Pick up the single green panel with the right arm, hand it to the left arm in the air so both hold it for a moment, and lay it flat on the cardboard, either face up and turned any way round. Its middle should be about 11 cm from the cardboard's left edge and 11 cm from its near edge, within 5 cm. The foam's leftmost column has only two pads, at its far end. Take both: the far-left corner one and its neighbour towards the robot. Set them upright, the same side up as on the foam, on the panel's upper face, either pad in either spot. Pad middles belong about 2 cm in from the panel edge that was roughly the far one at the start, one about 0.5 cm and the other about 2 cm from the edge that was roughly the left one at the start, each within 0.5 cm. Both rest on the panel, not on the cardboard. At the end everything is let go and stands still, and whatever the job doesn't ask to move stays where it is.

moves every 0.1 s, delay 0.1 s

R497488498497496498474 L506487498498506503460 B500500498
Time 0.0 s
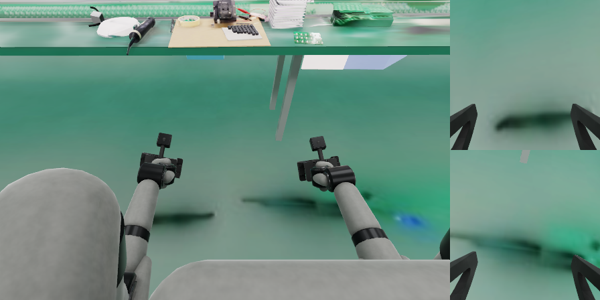C546 R582660381511567573598480503089e574605264 L444657382487566574597522497089e453604265

R495475497495491497474 L510474496495511506460
R494462498494487496485 L513464495494516507460
R495459498493487496500 L511462495494517508480
R494458497493487495500 L511460495494517509500
R493458497493486495500 L512460495494517509500
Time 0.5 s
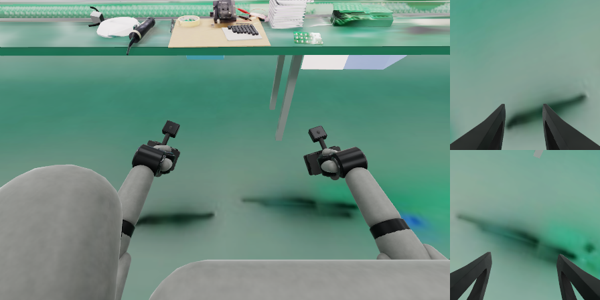C546 R579647378504575566595476522062e584600265 L450642380497571570592530474035e443599265

R493459497492486495500 L513460495494517509500
R495458497492487495500 L512460495493517509500
R494457497493486495500 L512459496493517508500
R494457497493486495500 L511457497494517508500
R495458496492487495500 L511457496494517509500
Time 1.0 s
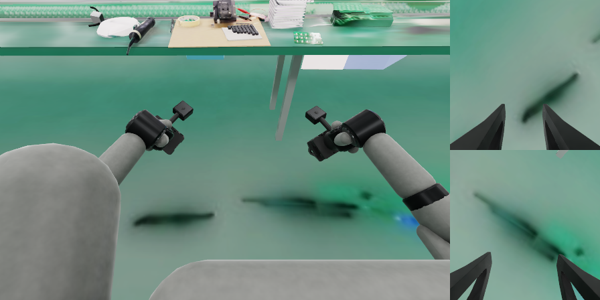C546 R575628375496585553584474547062e598585272 L459622378507579561575536444035e429582271

R494457497492487495500 L511458495494517509500
R494455497493486495500 L510457496494517509500
R495455497493486495500 L510456497495516509500
R497456497493487495500 L510455498495516509500
R497456498493488495500 L510455499495517509500
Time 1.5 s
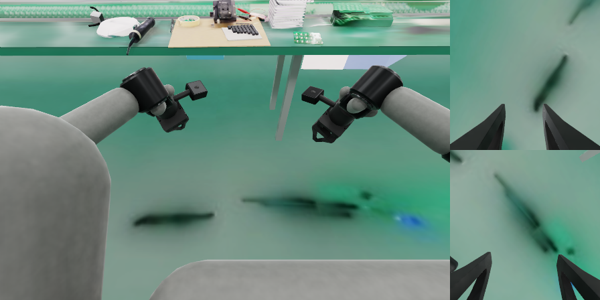C546 R571610371492592537568478570062e607560280 L468602374512587548549536421035e421557279

R496456499493487495500 L509455499495517509500
R495454499494487495500e496440506 L509455498495516509500
R496452500494487495500 L511455497495516508500
R495452499494487495500 L511456497495516508500
R494453500494486495500 L512457498495516508500
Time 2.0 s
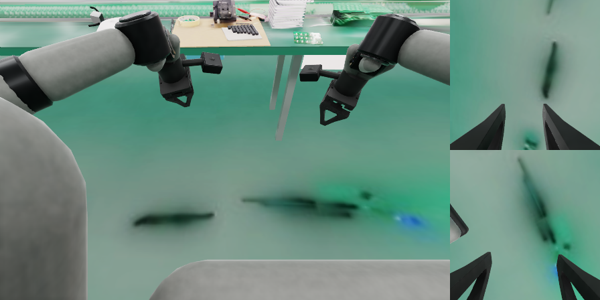C546 R568591367493598520549486586062e606533283 L475581372512593534517532407035e423535283

R492456498493486495500 L514458497495517508500
R491456498494486495500 L516458496495517508500
R490456498494485495500 L515459496494517508500
R491460497494487496500 L514462497494516507500
R492465497494488496500 L513465497495515507500e518471503
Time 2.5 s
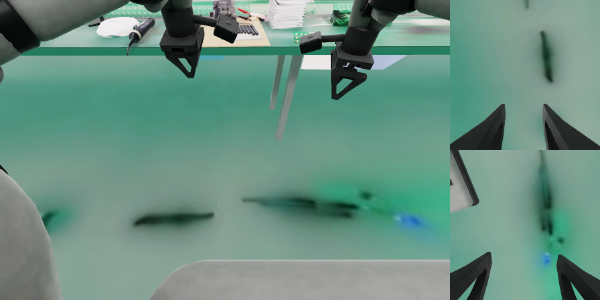C546 R565571365497600505526496596062e600516283 L482560369508598521485521404035e428521285

R495480499496493497500e488481499 L507478499498508504500e512478500
R497493501499497499500e492488499 L503490499
R496498501
R497499500 L499504498
R498500500 L499504498
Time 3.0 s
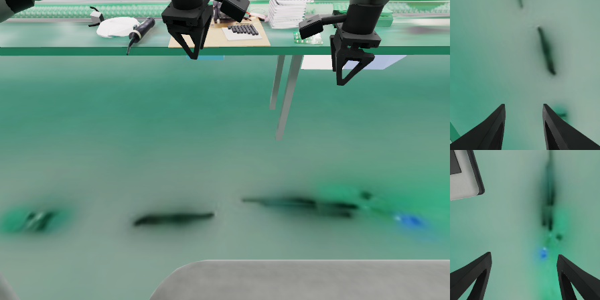C546 R564563365500600500519500598062e597510283 L485552370505598518474519405035e432514285

R498500500 L499503499
L499502500
L499502500
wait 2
B505500500
B510499500
B515498500
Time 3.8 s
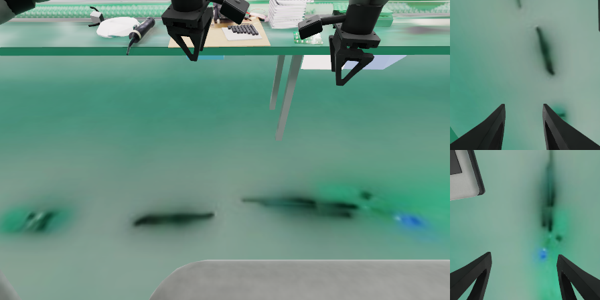C546 R564564365500600500518500598062e597510283 L485552369505598518474518405035e432515286

B518498500
B520497500
B520497500
B520497500
B520497500
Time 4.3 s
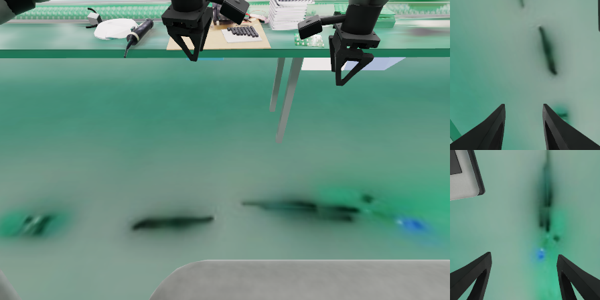C546 R566560367500600500519500598062e599506285 L487549372505598517473518405035e434511289

B520497500
B519497500
B519497500
B519497500
B520497500
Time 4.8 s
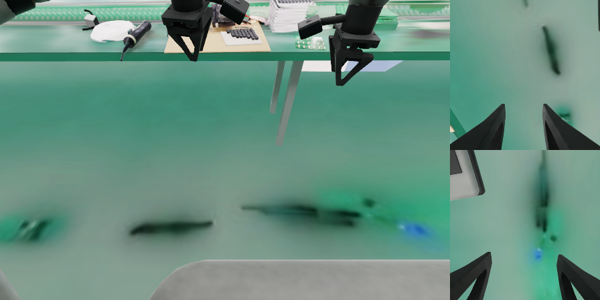C546 R559566367500600500517500599062e593513286 L480555371505598518475518405035e428517287

B520497500
B520497499
B520497500
B520497500
B520496500
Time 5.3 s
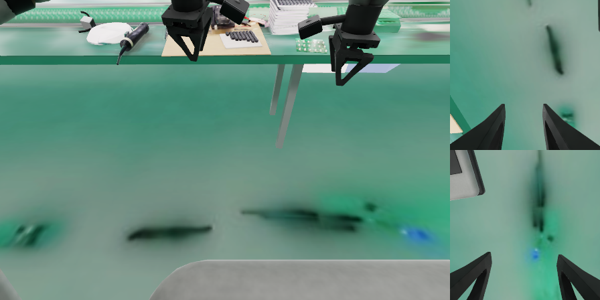C546 R563562369500600500518500598062e596509287 L484551374505598518474518405035e431513290

B519496500
B519496500
B519497500
B520497500
B520497500
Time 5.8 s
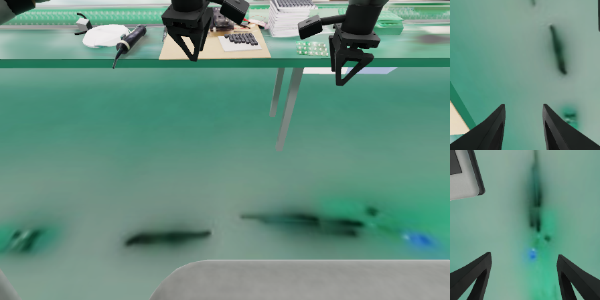C545 R566562368500600500517500599062e600509287 L487551372505598518475518405035e435513288

B520497500
B520497500
B520497500
B520497500
B520497500
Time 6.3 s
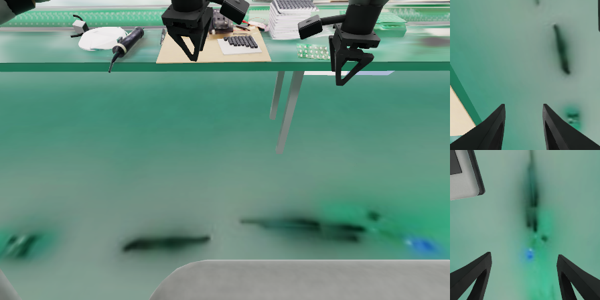C546 R563564367500600500518500598062e596510286 L484552372505598517474518405035e431515289

B519497500
B519497500
B519497500
B519497500
B520497500
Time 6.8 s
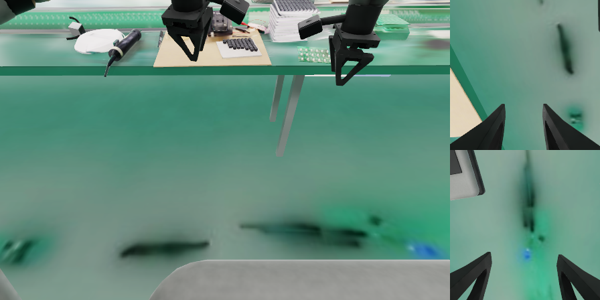C546 R564565368500600500518500598062e598511287 L485553372505598518474518405035e433516289

B520497500
B520497500
B520497500
B520497500
B519497500
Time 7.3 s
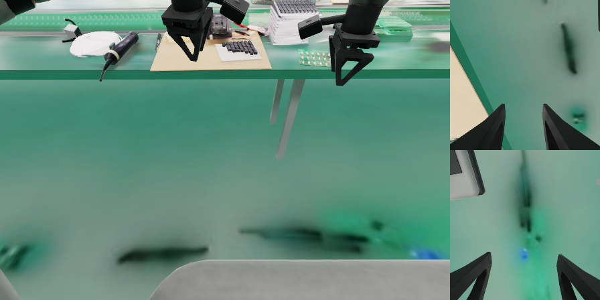C546 R563564362500600500518500598062e597511281 L484553367505598517474518405035e432515283

B519497500
B519497500
B520497500
B520496500
B520496500
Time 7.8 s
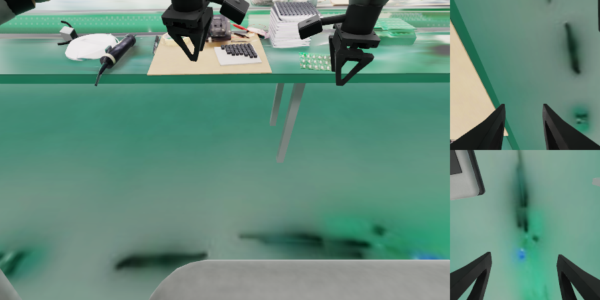C546 R561562370500600500517500599062e595509289 L482551374505598518475518405035e430513289

B520496500
B520497500
B520497500
B520497500
B519497500
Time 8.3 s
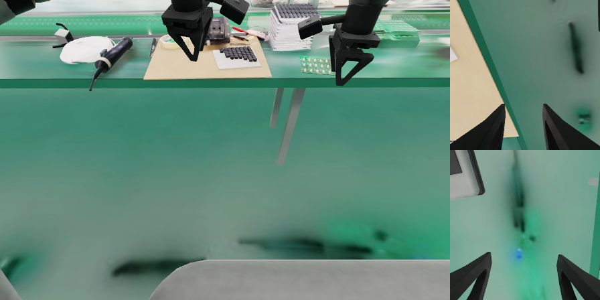C546 R564565372500600500518500598062e597511290 L485554376505598518474518405035e432516292

B519497500
B519497500
B520497500
B520497500
B520497500
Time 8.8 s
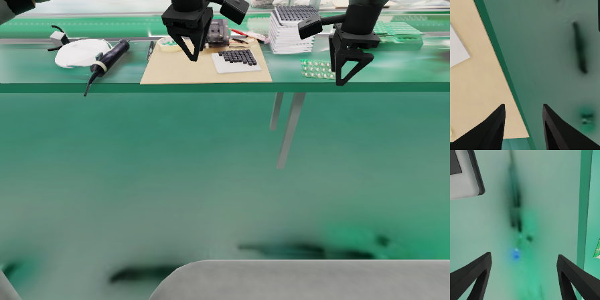C546 R564562368500600500518500598062e597509287 L485551373505598518474518405035e432513289

B520497500
B520497500
B519497500
B519497500
B519497500
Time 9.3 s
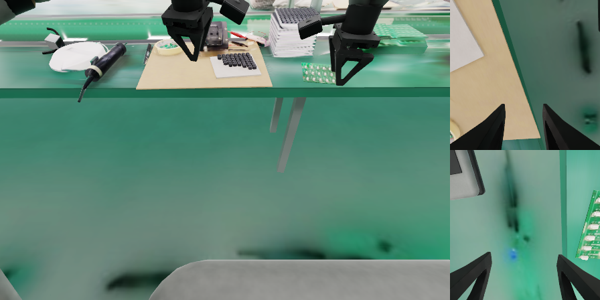C546 R564563366500600500518500598062e597510285 L485552371505598517474518405035e432514287

B520497500
B520497500
B520497500
B520497500
B520497500
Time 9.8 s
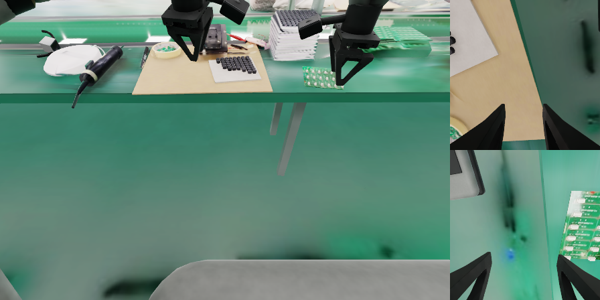C546 R565564366500600500519500598062e597511284 L486553372505598517473518406035e432515289

B519497500
B519497500
B519496500
B520496500
B520497500
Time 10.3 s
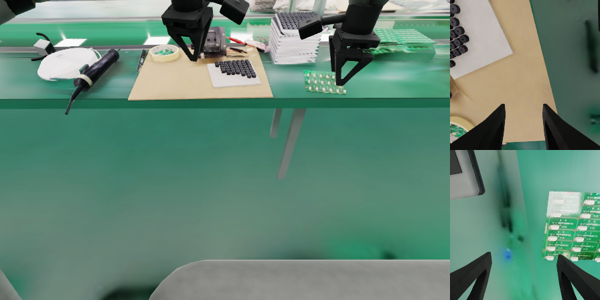C546 R565565366500600500519500598062e598512284 L486554372505598517473518405035e433516289

B520497500
B520497500
B520497500
B520497500
B520497500
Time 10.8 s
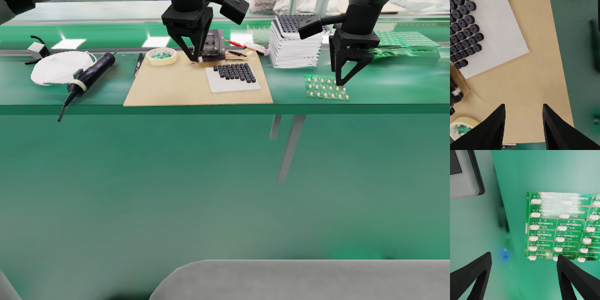C546 R562561368500600500518500598062e595508286 L483550372505598518474518405035e430512288

B519497500
B519497500
B519497500
B520497500
B520497500
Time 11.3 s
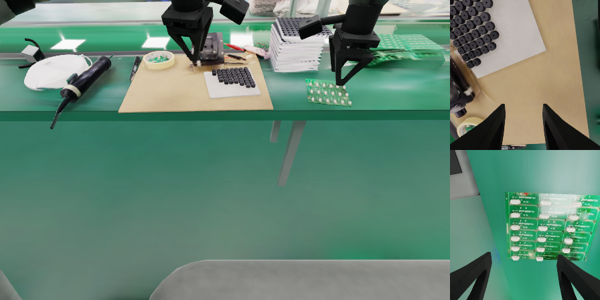C546 R563560366500600500518500598062e597507285 L484549371505598518474518405035e432511287

B520497500
B520497500
B519497500
B519496500
B519496500
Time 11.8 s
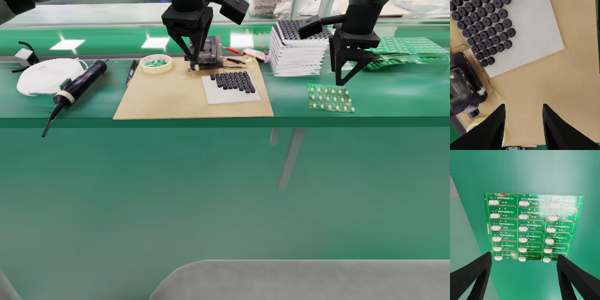C546 R562564369500600500517500598062e596510288 L483553373505598518475518405035e431515289

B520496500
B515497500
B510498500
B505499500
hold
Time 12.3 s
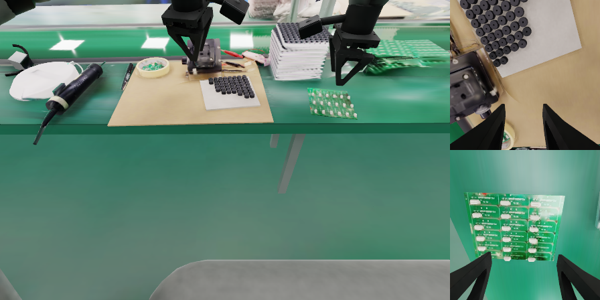C546 R563562369500600500517500599062e598509288 L484551372505598518475518405035e433513288

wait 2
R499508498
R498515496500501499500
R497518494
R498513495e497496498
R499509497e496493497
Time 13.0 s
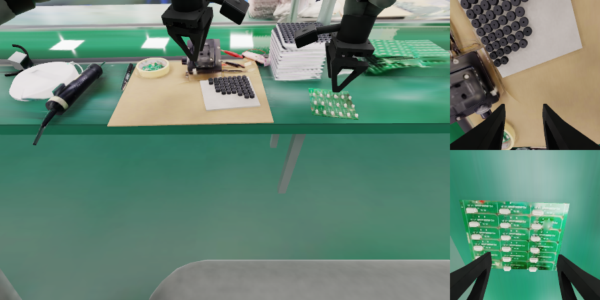C546 R562567367501600500517500599062e598510288 L484551372505598518475518405035e433513288

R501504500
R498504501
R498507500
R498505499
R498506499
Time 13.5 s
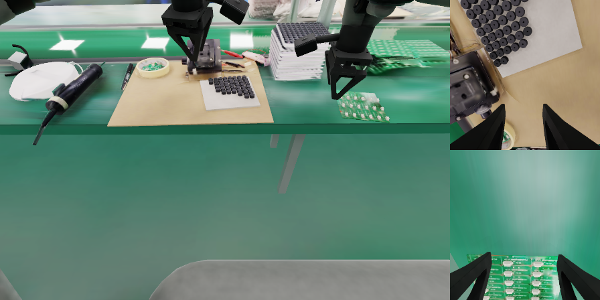C546 R563570367501600500518499598062e597509287 L484551372505598518475518405035e433513288

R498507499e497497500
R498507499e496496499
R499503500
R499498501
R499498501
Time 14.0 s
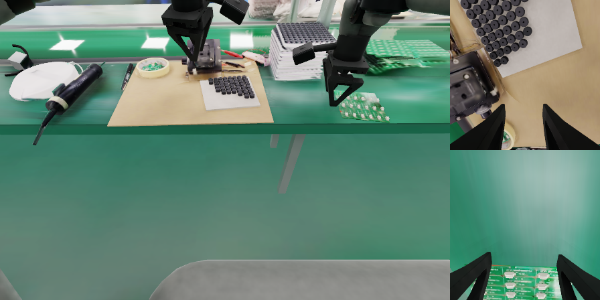C546 R563574366501600499518501598062e597508287 L484551372505598518475518405035e433513288

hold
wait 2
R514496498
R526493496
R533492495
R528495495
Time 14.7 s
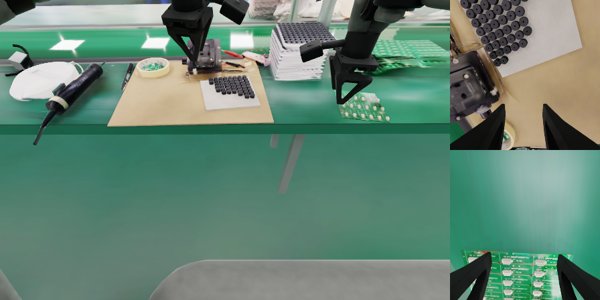C546 R568572366501600500517500599062e598507285 L484551372505598518475518405035e433513288

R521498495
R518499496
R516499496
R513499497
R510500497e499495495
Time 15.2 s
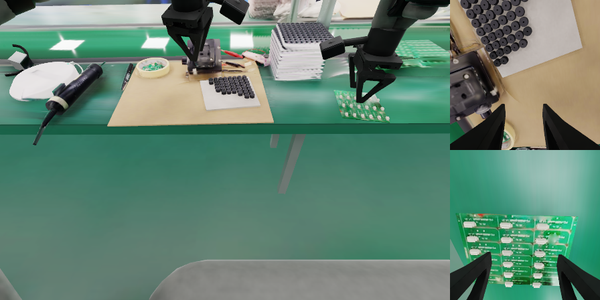C546 R577571365501600500517500599062e602506280 L484551372505598518475518405035e433513288

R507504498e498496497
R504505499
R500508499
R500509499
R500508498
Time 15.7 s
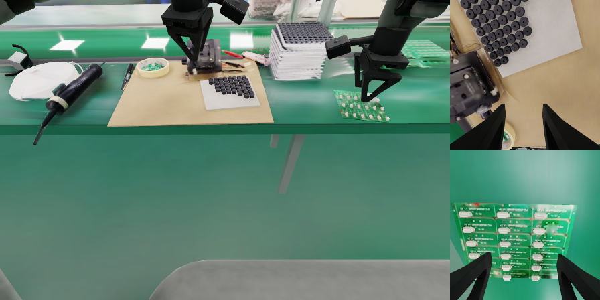C546 R579571365501600501518499598062e602505279 L484551372505598518475518405035e433513288

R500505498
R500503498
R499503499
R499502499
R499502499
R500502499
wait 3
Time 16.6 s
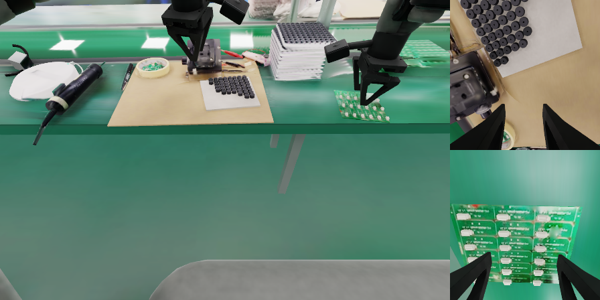C546 R579572365501600500518499598062e602506279 L484551372505598518475518405035e432513287

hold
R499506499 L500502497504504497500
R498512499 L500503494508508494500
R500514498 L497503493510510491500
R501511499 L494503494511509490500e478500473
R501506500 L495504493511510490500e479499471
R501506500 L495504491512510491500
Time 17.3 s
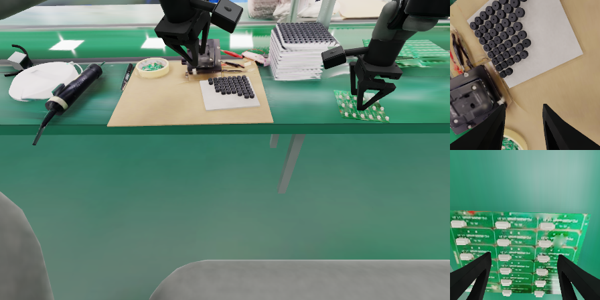C546 R579575364501600501517499599062e602507280 L486552369521593530464536414035e424515279

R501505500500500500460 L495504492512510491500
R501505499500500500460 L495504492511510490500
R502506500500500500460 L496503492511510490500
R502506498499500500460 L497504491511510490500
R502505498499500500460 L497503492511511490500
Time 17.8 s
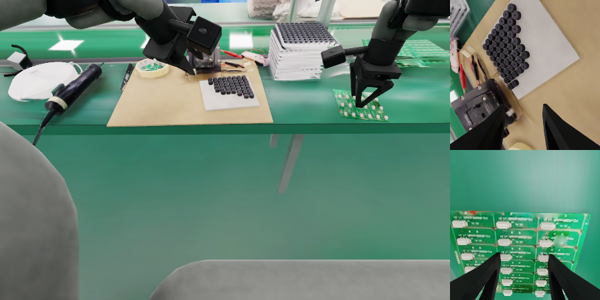C546 R578575365501600501517499599044e602507280 L485554365542581541456558432035e417515267

R502506498499500500460 L496503492512511490500
R501491498 L496503493511509491500
R501476498 L496503493510508492500
R501471500 L498502495507507494500
R489473503502497502490 L497501495507506494500
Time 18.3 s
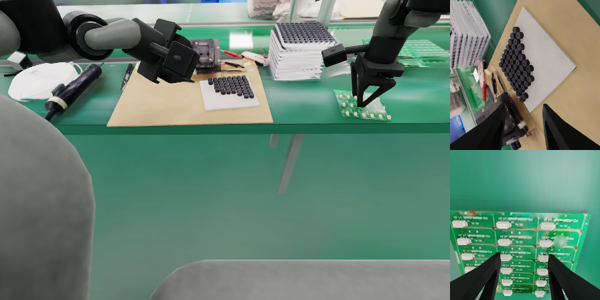C546 R578572363500600498516502599044e602506280 L485555360562564545456576452035e414516261

R476478503501494504490 L497500496509507493500
R473482501500493504490 L497502495508507494500
R466489501500492504490 L497503496507506494500
R463495501500492505490e490495507 L498501495508507494500
R461498500499491506490e489497509 L497501495508507494500
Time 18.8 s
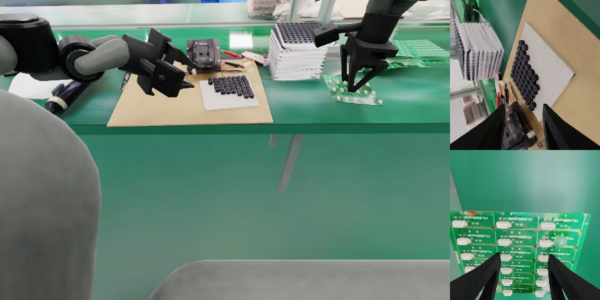C546 R566564363494600498507502600044e599503280 L485556357574551544459586469035e414518260

R463496502500492505490 L497501495507506494500
R465497502500493505490 L497501496507506494500
R464497503501492505490 L497501496506506494500
R462499502500491505490 L499501498503503496500
R462500501500492506490
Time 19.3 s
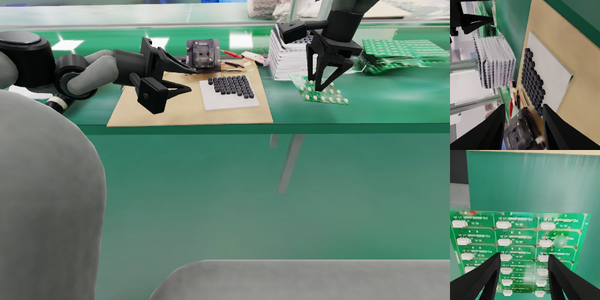C546 R548564363486599496493503600044e595503285 L484557355583539541465592483035e413521261

R461499501500492506490 L502498500
R463498502500492505490 L501498500
R461498501500492506490 L501498500
R463499501500492506490
R464499502500492505490
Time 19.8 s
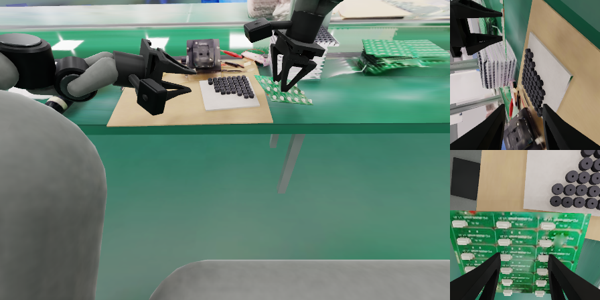C546 R528564362478597492478503598044e590506292 L484557355583538541466592483035e413521261

R463499502499492505490
R463498502499492506490
R463498501500492506490
R464499501500493505490e481504512
R464499501500493505490e479503511
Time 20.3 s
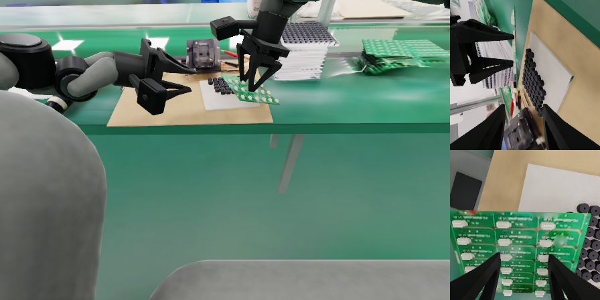C546 R510564362471595487465502594044e582510299 L484557355583538541466593484035e413521261

R467495499500494504490
R473493496500496502490
R479493496
R487493500501500502490
R492493500
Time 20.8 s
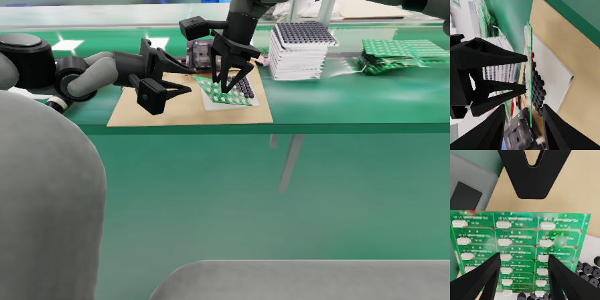C546 R496563360468593484457501590044e575511302 L484557355583538541466593484035e413521261

R493494499
R492493499
R491492498
R491493498
R493494499e493493498
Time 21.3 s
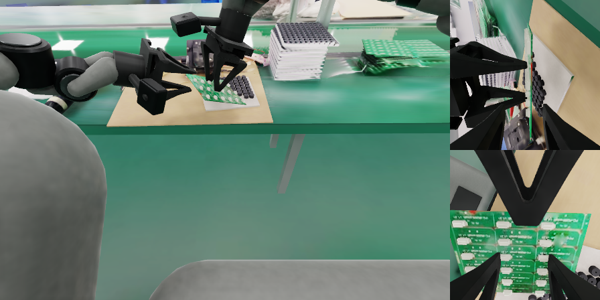C546 R493562359467593484458501591044e573510302 L484557355583538541466593484035e413521261

R492494498e493492498
R495493500
R498497501
R501499503
R501499503
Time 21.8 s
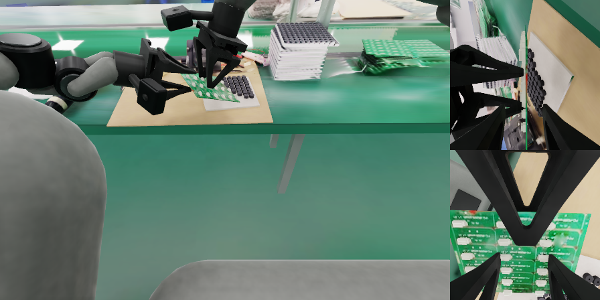C546 R490559358466593484457500590044e571508302 L484557355583538541466593484035e413521261

R501499503
R501499503
R501499502
hold
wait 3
L500500500500500500465
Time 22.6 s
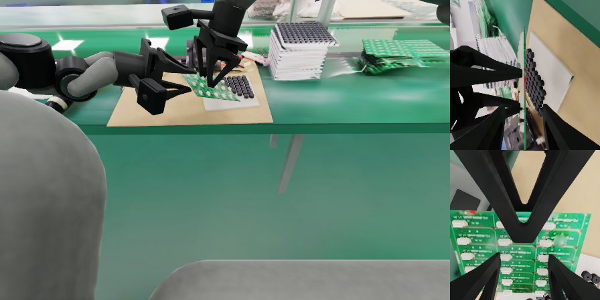C546 R490559358466593485458500591044e571508302 L484557355583538541466593484035e413521261

L500500500500500500465
L500500500500500500479
hold
hold
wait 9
R500500500500500500514
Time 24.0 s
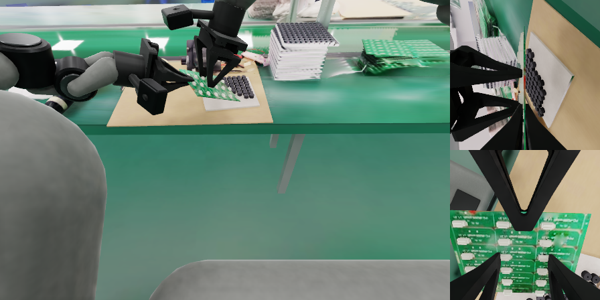C546 R490559358466593485458500591044e571508302 L484556355583538541466593484002e413521261

R500500500500499500513
R500500500500500500512
hold
hold
hold
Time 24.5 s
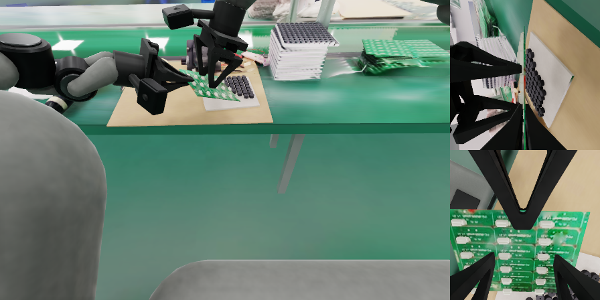C546 R490559358466593485458499591055e572508302 L484556355583538541466593484002e413521261

hold
R510490501
R520479503500501499500
R522478504
R526486503501503498500 L496501502500497501499
R533496500501504497500 L492501503499493502499
R540499500501505497500 L489501504498490503499
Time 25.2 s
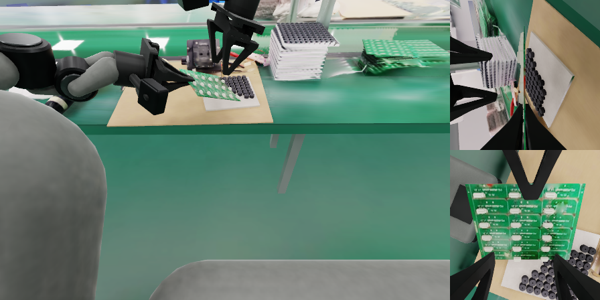C546 R499552359468594487460499592055e575504298 L484557355582538542466592483002e413520260

R529501501500503498500 L491499503498493502499
R528501500500503498500 L490499503498493503499
R531501498500503498500 L488502504497490503499
R539500498501504497500 L486501504497489504499
R530500501501504498500e511492486 L490500503498493503499
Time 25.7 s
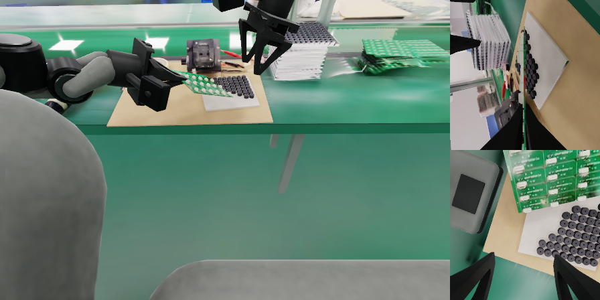C546 R515552360471595490467500594055e584502292 L479557357574542552466591474002e413516256

R527500499500503498500e509492486 L490500503498492503499
R530499499501503498500 L488502504497490503499
R539498501501504497500 L486501504497489504499
R529500500501503498500 L489499503498492503499
R527501499501503497500 L490500502498492503499
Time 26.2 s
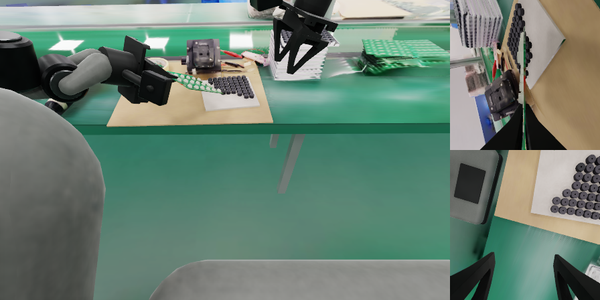C546 R531552360473596492473500596055e590499285 L474557359563547561467588466002e414512252

R532501499501503497500 L488501504498490503499
R539501500501504496500 L486501504497489503499
R531501500501504497500 L490500502498493502499
R529501500501503497500 L489500502497492503499
R532500499501502497500 L486501504496488504499
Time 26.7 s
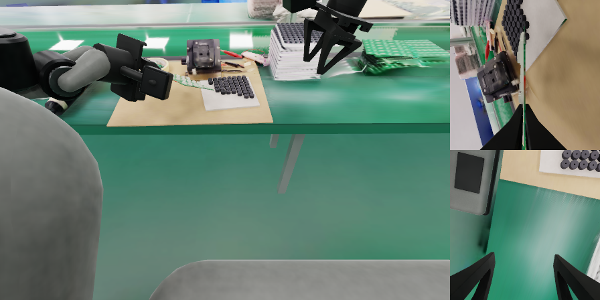C546 R545552360477597495479500598055e595498280 L470557361552552568470586458002e415509249

R535501499501503497500 L486500504497488504499
R523501500501503498500 L485504505498491503499
R508501500 L482510506497492502499
Re495495498 L481515506498494501499
Re494495499 L482518507498496501499
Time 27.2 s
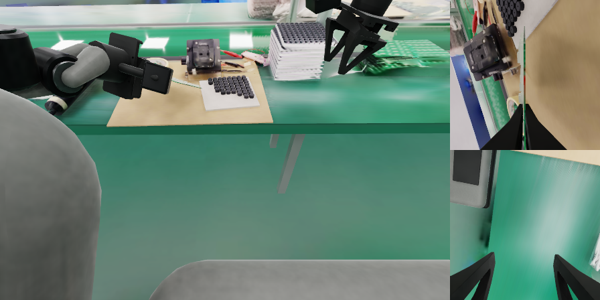C546 R555552359479598496483500599055e598498276 L463558363538556573473583451002e415508248

R499499501 L489520503499498500514
L497517499500500500508
L498516498500500500514
L498515498500500500508
L498513498500500499506
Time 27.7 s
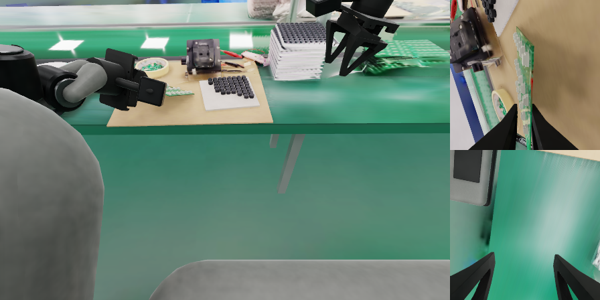C546 R555552359480598496483500598055e597497275 L459566364536557574473582449014e415510249

L499510499
L499508498
Re495496499 L498509498
Re494495499 L497510497
L497509497
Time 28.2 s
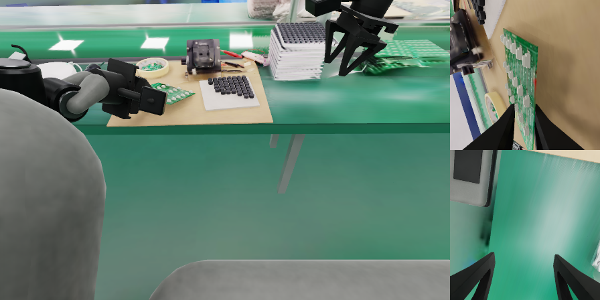C546 R555553359480598496483500598055e596496275 L459570363537557573474582449017e414511249

L498506498
L498504499
L498502499
L498502499
L498502500
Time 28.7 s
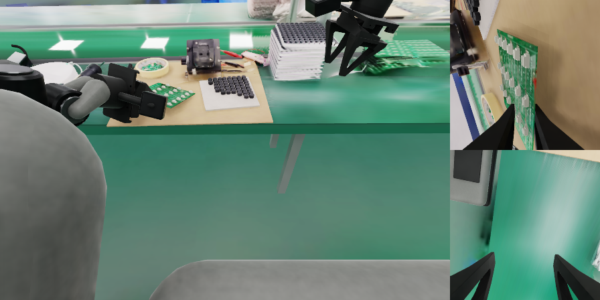C546 R555552359480598496482500598055e596495275 L458571362537557573474582449017e414512250

hold
hold
hold
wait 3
L494499489
L489498479
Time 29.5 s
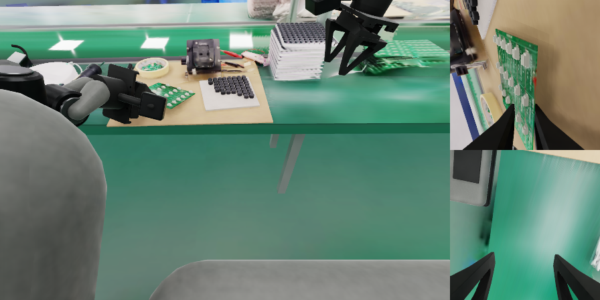C546 R555552359480598497482500598055e595495275 L458572362537557573474582449017e414511249

L491488484494496504500
L496478495489494506500
L504471505486492507515
L507474508484491506515
L519485512483492504510
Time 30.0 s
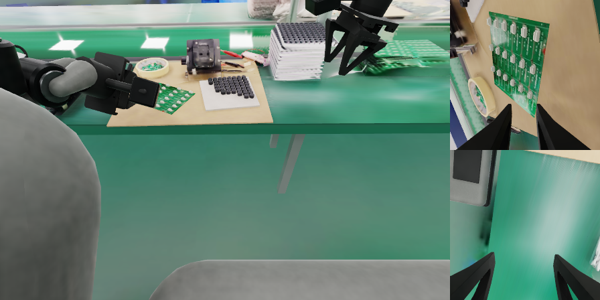C546 R555552359480598497482500598055e595495275 L453566358524571566475570433026e416506245

L525493515484492502500
L529500517483491500500
L528500518483490500500
L529498519484491501500e514517553
L531497518484492501500e521512553
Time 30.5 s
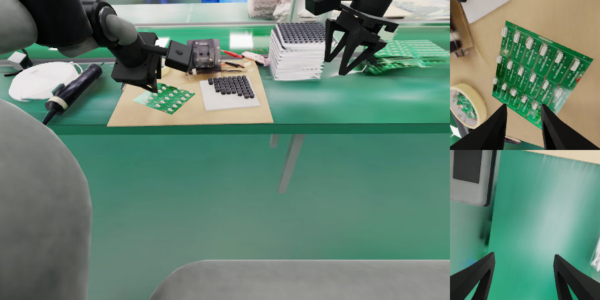C546 R555552359480598497482500598055e595495275 L462565365510589544488545412032e416515264

L530494519484491502500
L532493519485491501500
L532497518484491501500
L531498517483492501500
L530497516484492501500
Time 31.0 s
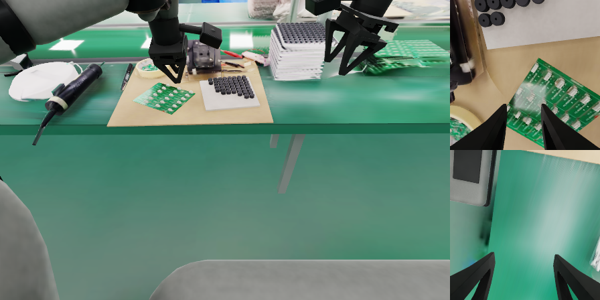C546 R555552359480598497482500598055e595495275 L473566375502598517506517402032e430519288

L529497514486493500500e550484529
L523497508491496500500e538482516
L519497505497499500500
L517499504
L513505502
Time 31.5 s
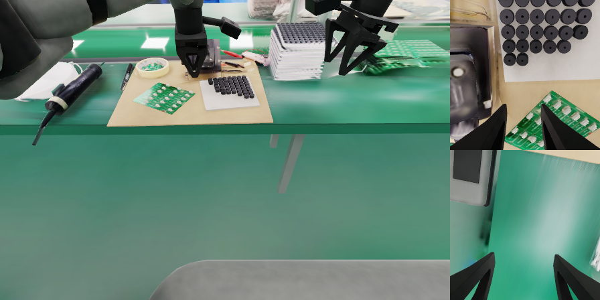C546 R555552359480598497482500598055e595495275 L482566381500600502515502401032e447515299

L511507501e514492502
L508507502498499500500e515489501
L507499502
L510493503
L509500501
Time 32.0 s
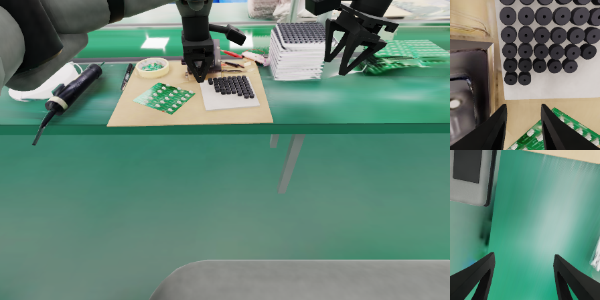C546 R555552359480598497482500598055e595495275 L484570382499600499517499401032e452514300

L510502501e510493500
L507502502e510491499
L506498501
L506494501
L505496500
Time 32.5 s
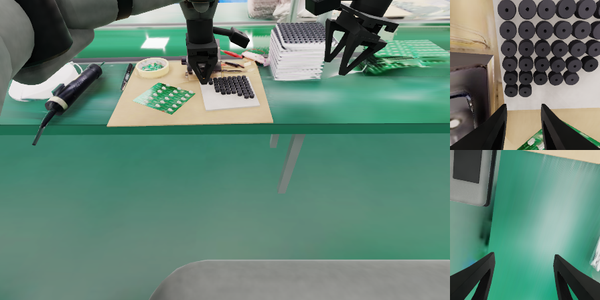C546 R555552359480598497482500598055e595495275 L486572382499600499517499401032e455512301

L504497500
L504497500
L504497500
L503498500
L502498500
hold
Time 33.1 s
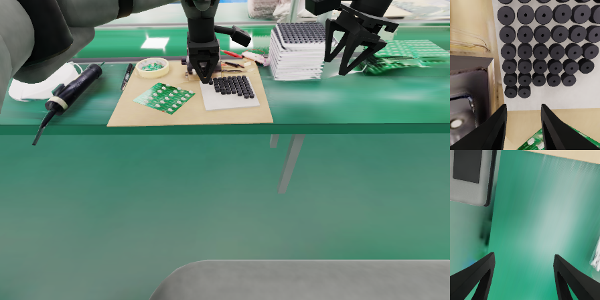C546 R555552359480598497482500598055e595495275 L487571382500600499516499401032e455512301

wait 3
L502503502
L503505503
L504507504
L504507504
L503509502e507499501
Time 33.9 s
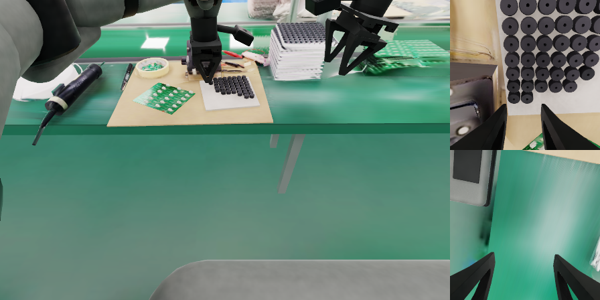C546 R555552359480598497482500598055e595495275 L488571383500600500516500401032e457512301

L503507501e507497500
L501504501
L501499502
hold
hold
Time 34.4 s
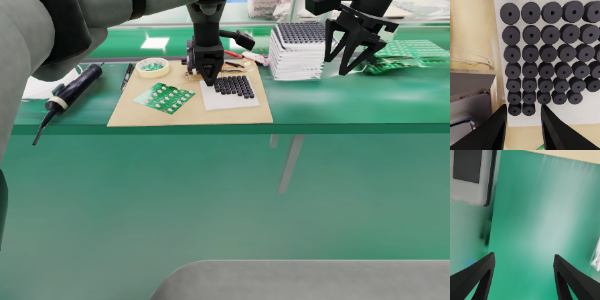C546 R555552359480598497482500598055e595495275 L489574384500600499516499401032e459512302

hold
L499500501501500500485
L500500501501500500485
L499501500500500500491
hold
hold
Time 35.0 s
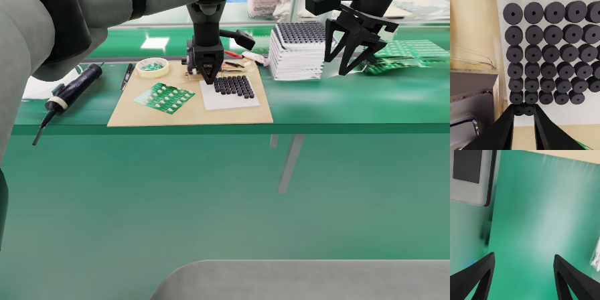C546 R555552359480598497482500598055e595495275 L489574384500600500516500401019e458512301

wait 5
L495488495500503500500
L490474492500505500500
L481477491500511500500
L475490492500516500500
L473500491499517500500
L471504490499517500500e480494485
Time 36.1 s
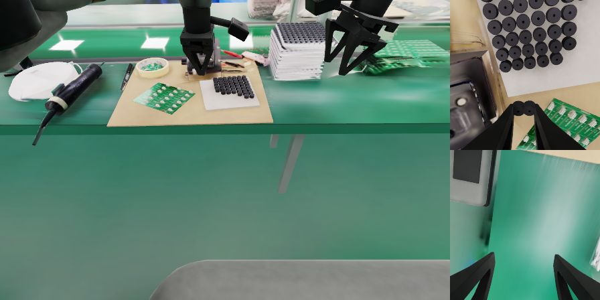C546 R555552359480598497482500598055e595495275 L484566381500600502495502400019e452508296

L472505489499518501500e483494485
L474500493500518500500
L473494496502518500500
L473498493501517500500
L472503491500517501500
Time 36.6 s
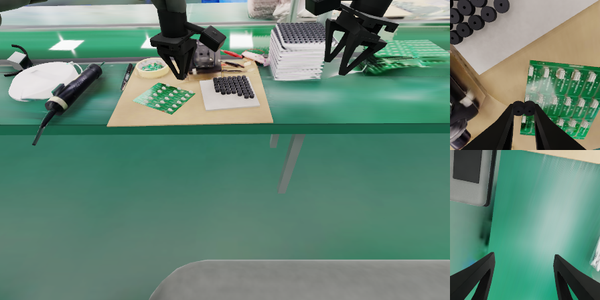C546 R555552359480598497482500598055e595495275 L472567377500600501462501408019e443506290

L473504492499518501500
L474502492499518500500
L472503491499517501500
L470504491499515501500e496500496
L475504493499513501500e499499498
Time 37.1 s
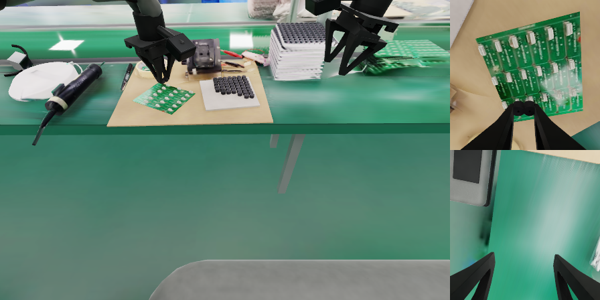C546 R555552359480598497482500598055e595495275 L461567373500600501433501426019e437508287

L484502496500509500500
L491499498501505500500
L490503498
L488504497500500500500
L490505497
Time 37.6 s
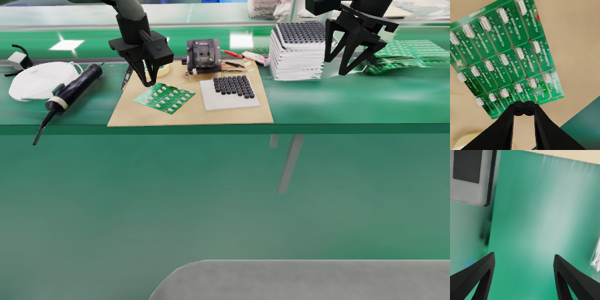C546 R555552359480598497482500598055e595495275 L455568370499600500424500435019e436508286

L490505498500500500500e503497498
L490505498e504496499
L493501499501501500500
L501496501
L500498501
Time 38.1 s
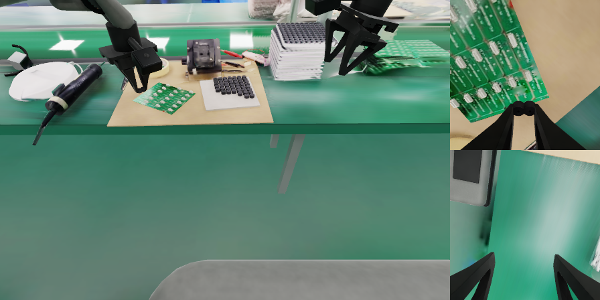C546 R555552359480598497482500598055e595495275 L450570369499600499424499435019e436507285

hold
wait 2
L500502498
L499504496
L498505494
L497505495
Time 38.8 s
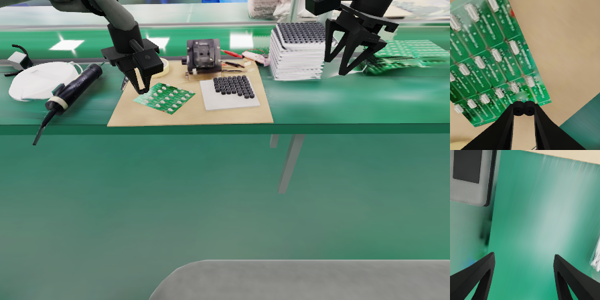C546 R555552359480598497482500598055e595495275 L451571368500600500423500437019e435507284

L497505497
L496506498
L497505499
L498503499
L498502500
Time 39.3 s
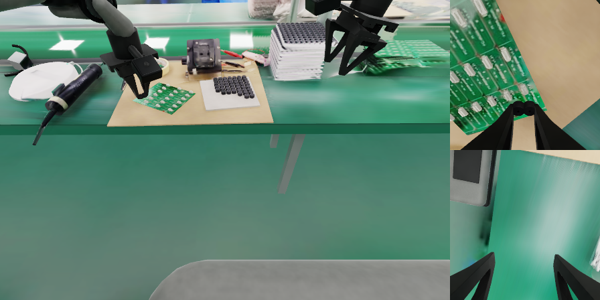C546 R555552359480598497482500598055e595495275 L450573366500600500423500437019e434507283

L498502500
L498502500
L498501500
L498501500
hold
hold
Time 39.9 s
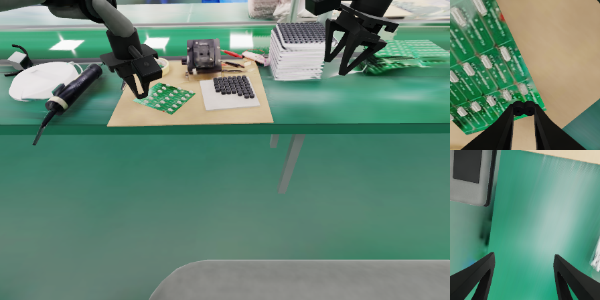C546 R555552359480598497482500598055e595495275 L450573366500600501423500436019e434507283

hold
L500501500500500500509
L500500500500500500509
L500500500500500500506
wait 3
L500492499
L499484498
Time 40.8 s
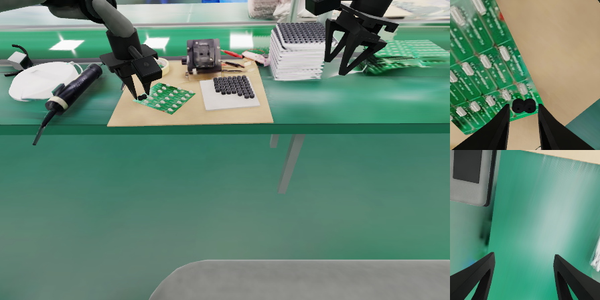C546 R555552359480598497482500598055e595495275 L450573366500600501423500436026e434506282

L499486498499477500500
L500492499500455501500
L500497497500447501491
L502495500501447500491
L503494501501447500495
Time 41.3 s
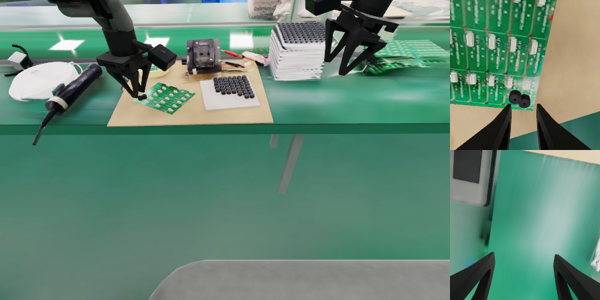C546 R555552359480598497482500598055e595495275 L448571365500600499477499403020e435501278

L507496501501448500500
L511498501500450500500
L509499501500449500500
L506501501501471500500
L505506498500494500500e498506505
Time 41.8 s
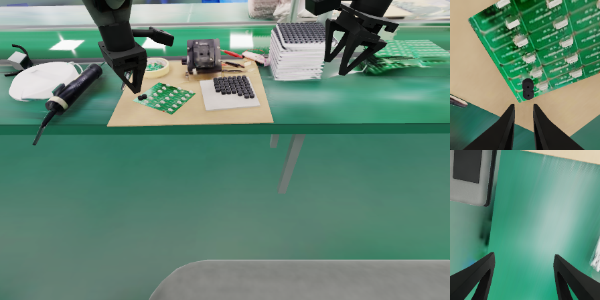C546 R555552359480598497482500598055e595495275 L448569365499600501564501423017e442499282

L503510497e494507501
L499508498
L499504499
L501502500
L502501500
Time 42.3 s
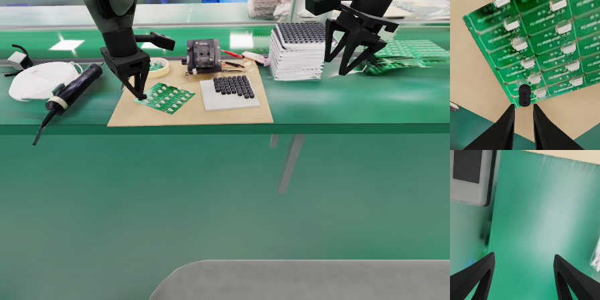C546 R555552359480598497482500598055e595495275 L449571364500600500566500424017e441501283

L502501500
L502501500
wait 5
L499503500
L498506499
L498505499
L500504499
L500505499
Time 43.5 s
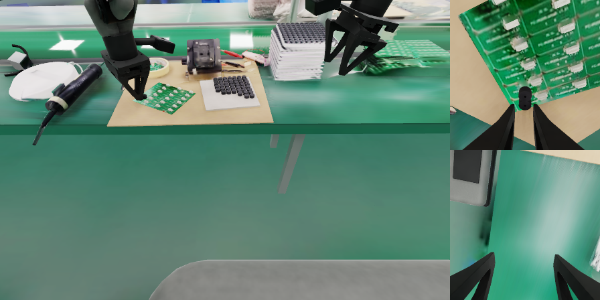C546 R555552359480598497482500598055e595495275 L448573364499600500566501425017e440502283

L500504499
L500502499
L501500500500500499491
L501500500500500499491
L501500500500500499495
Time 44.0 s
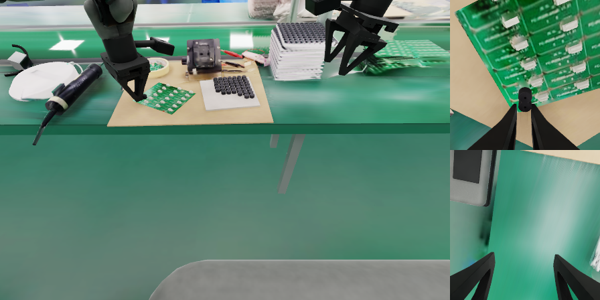C546 R555552359480598497482500598055e595495275 L448574364500600500566500425011e440502283

hold
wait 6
L500497497
L500493494
L499496495
L499498498
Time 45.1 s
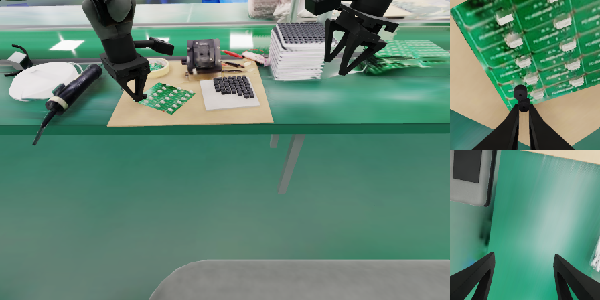C546 R555552359480598497482500598055e595495275 L448573363501600500566500425009e439502283

L499503498
L500504499
L499502499
L499502499
hold
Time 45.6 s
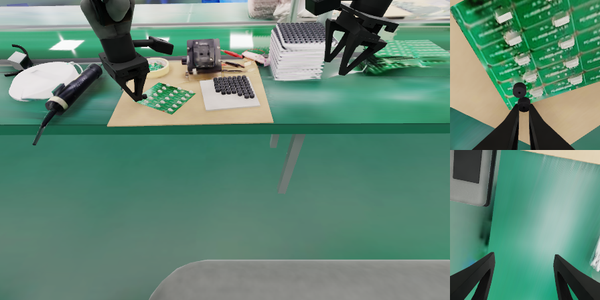C546 R555552359480598497482500598055e595495275 L448573363501600501566500425009e439501282

hold
L500501499499500501510
L500501499499500501510
L500500500500500500507
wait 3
L499486499
L498472499
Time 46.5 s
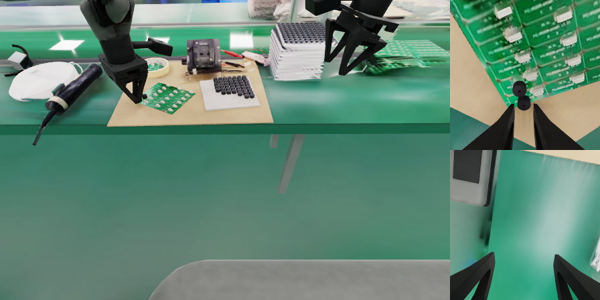C546 R555552359480598497482500598055e595495275 L448573362501600500566499425017e439501281

L493460494
L486456490
L489473492
L494489497
hold
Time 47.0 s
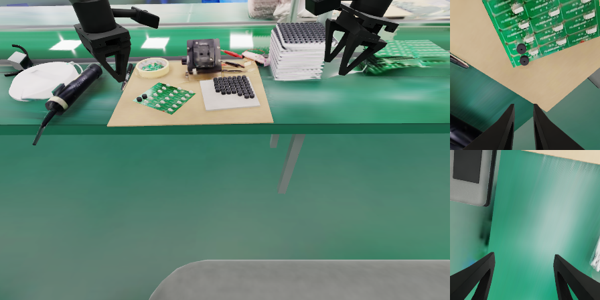C546 R555552359480598497482500598055e595495275 L444558359500600501566500425017e440495276

hold
hold
hold
hold
hold
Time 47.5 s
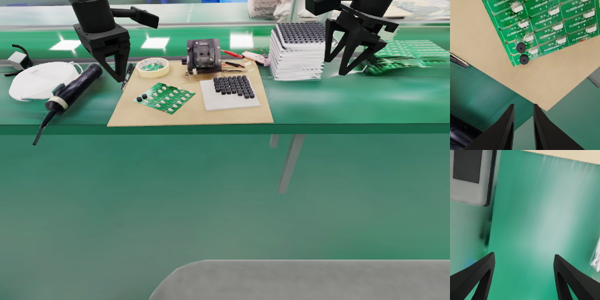C546 R555552359480598497482500598055e595495275 L444558359500600500566500425017e440495275

hold
hold
hold
hold
hold
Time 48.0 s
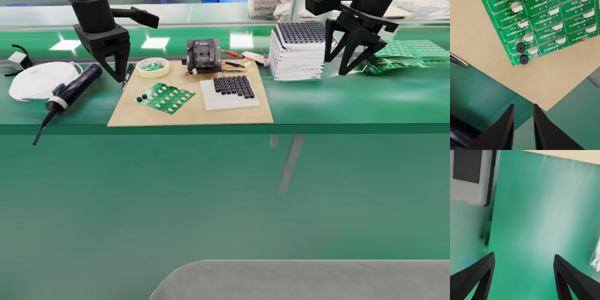C546 R555552359480598497482500598055e595495275 L444558359500600500566500425017e440495275

hold
hold
hold
hold
hold
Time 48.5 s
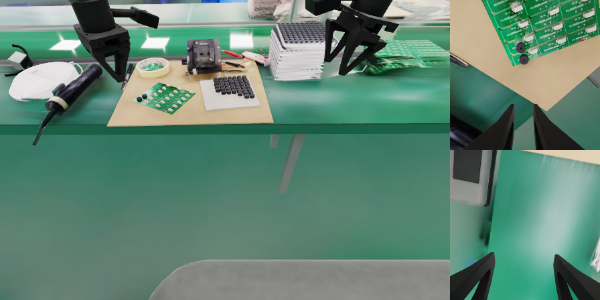C546 R555552359480598497482500598055e595495275 L444558359500600500566500425017e440495275

done
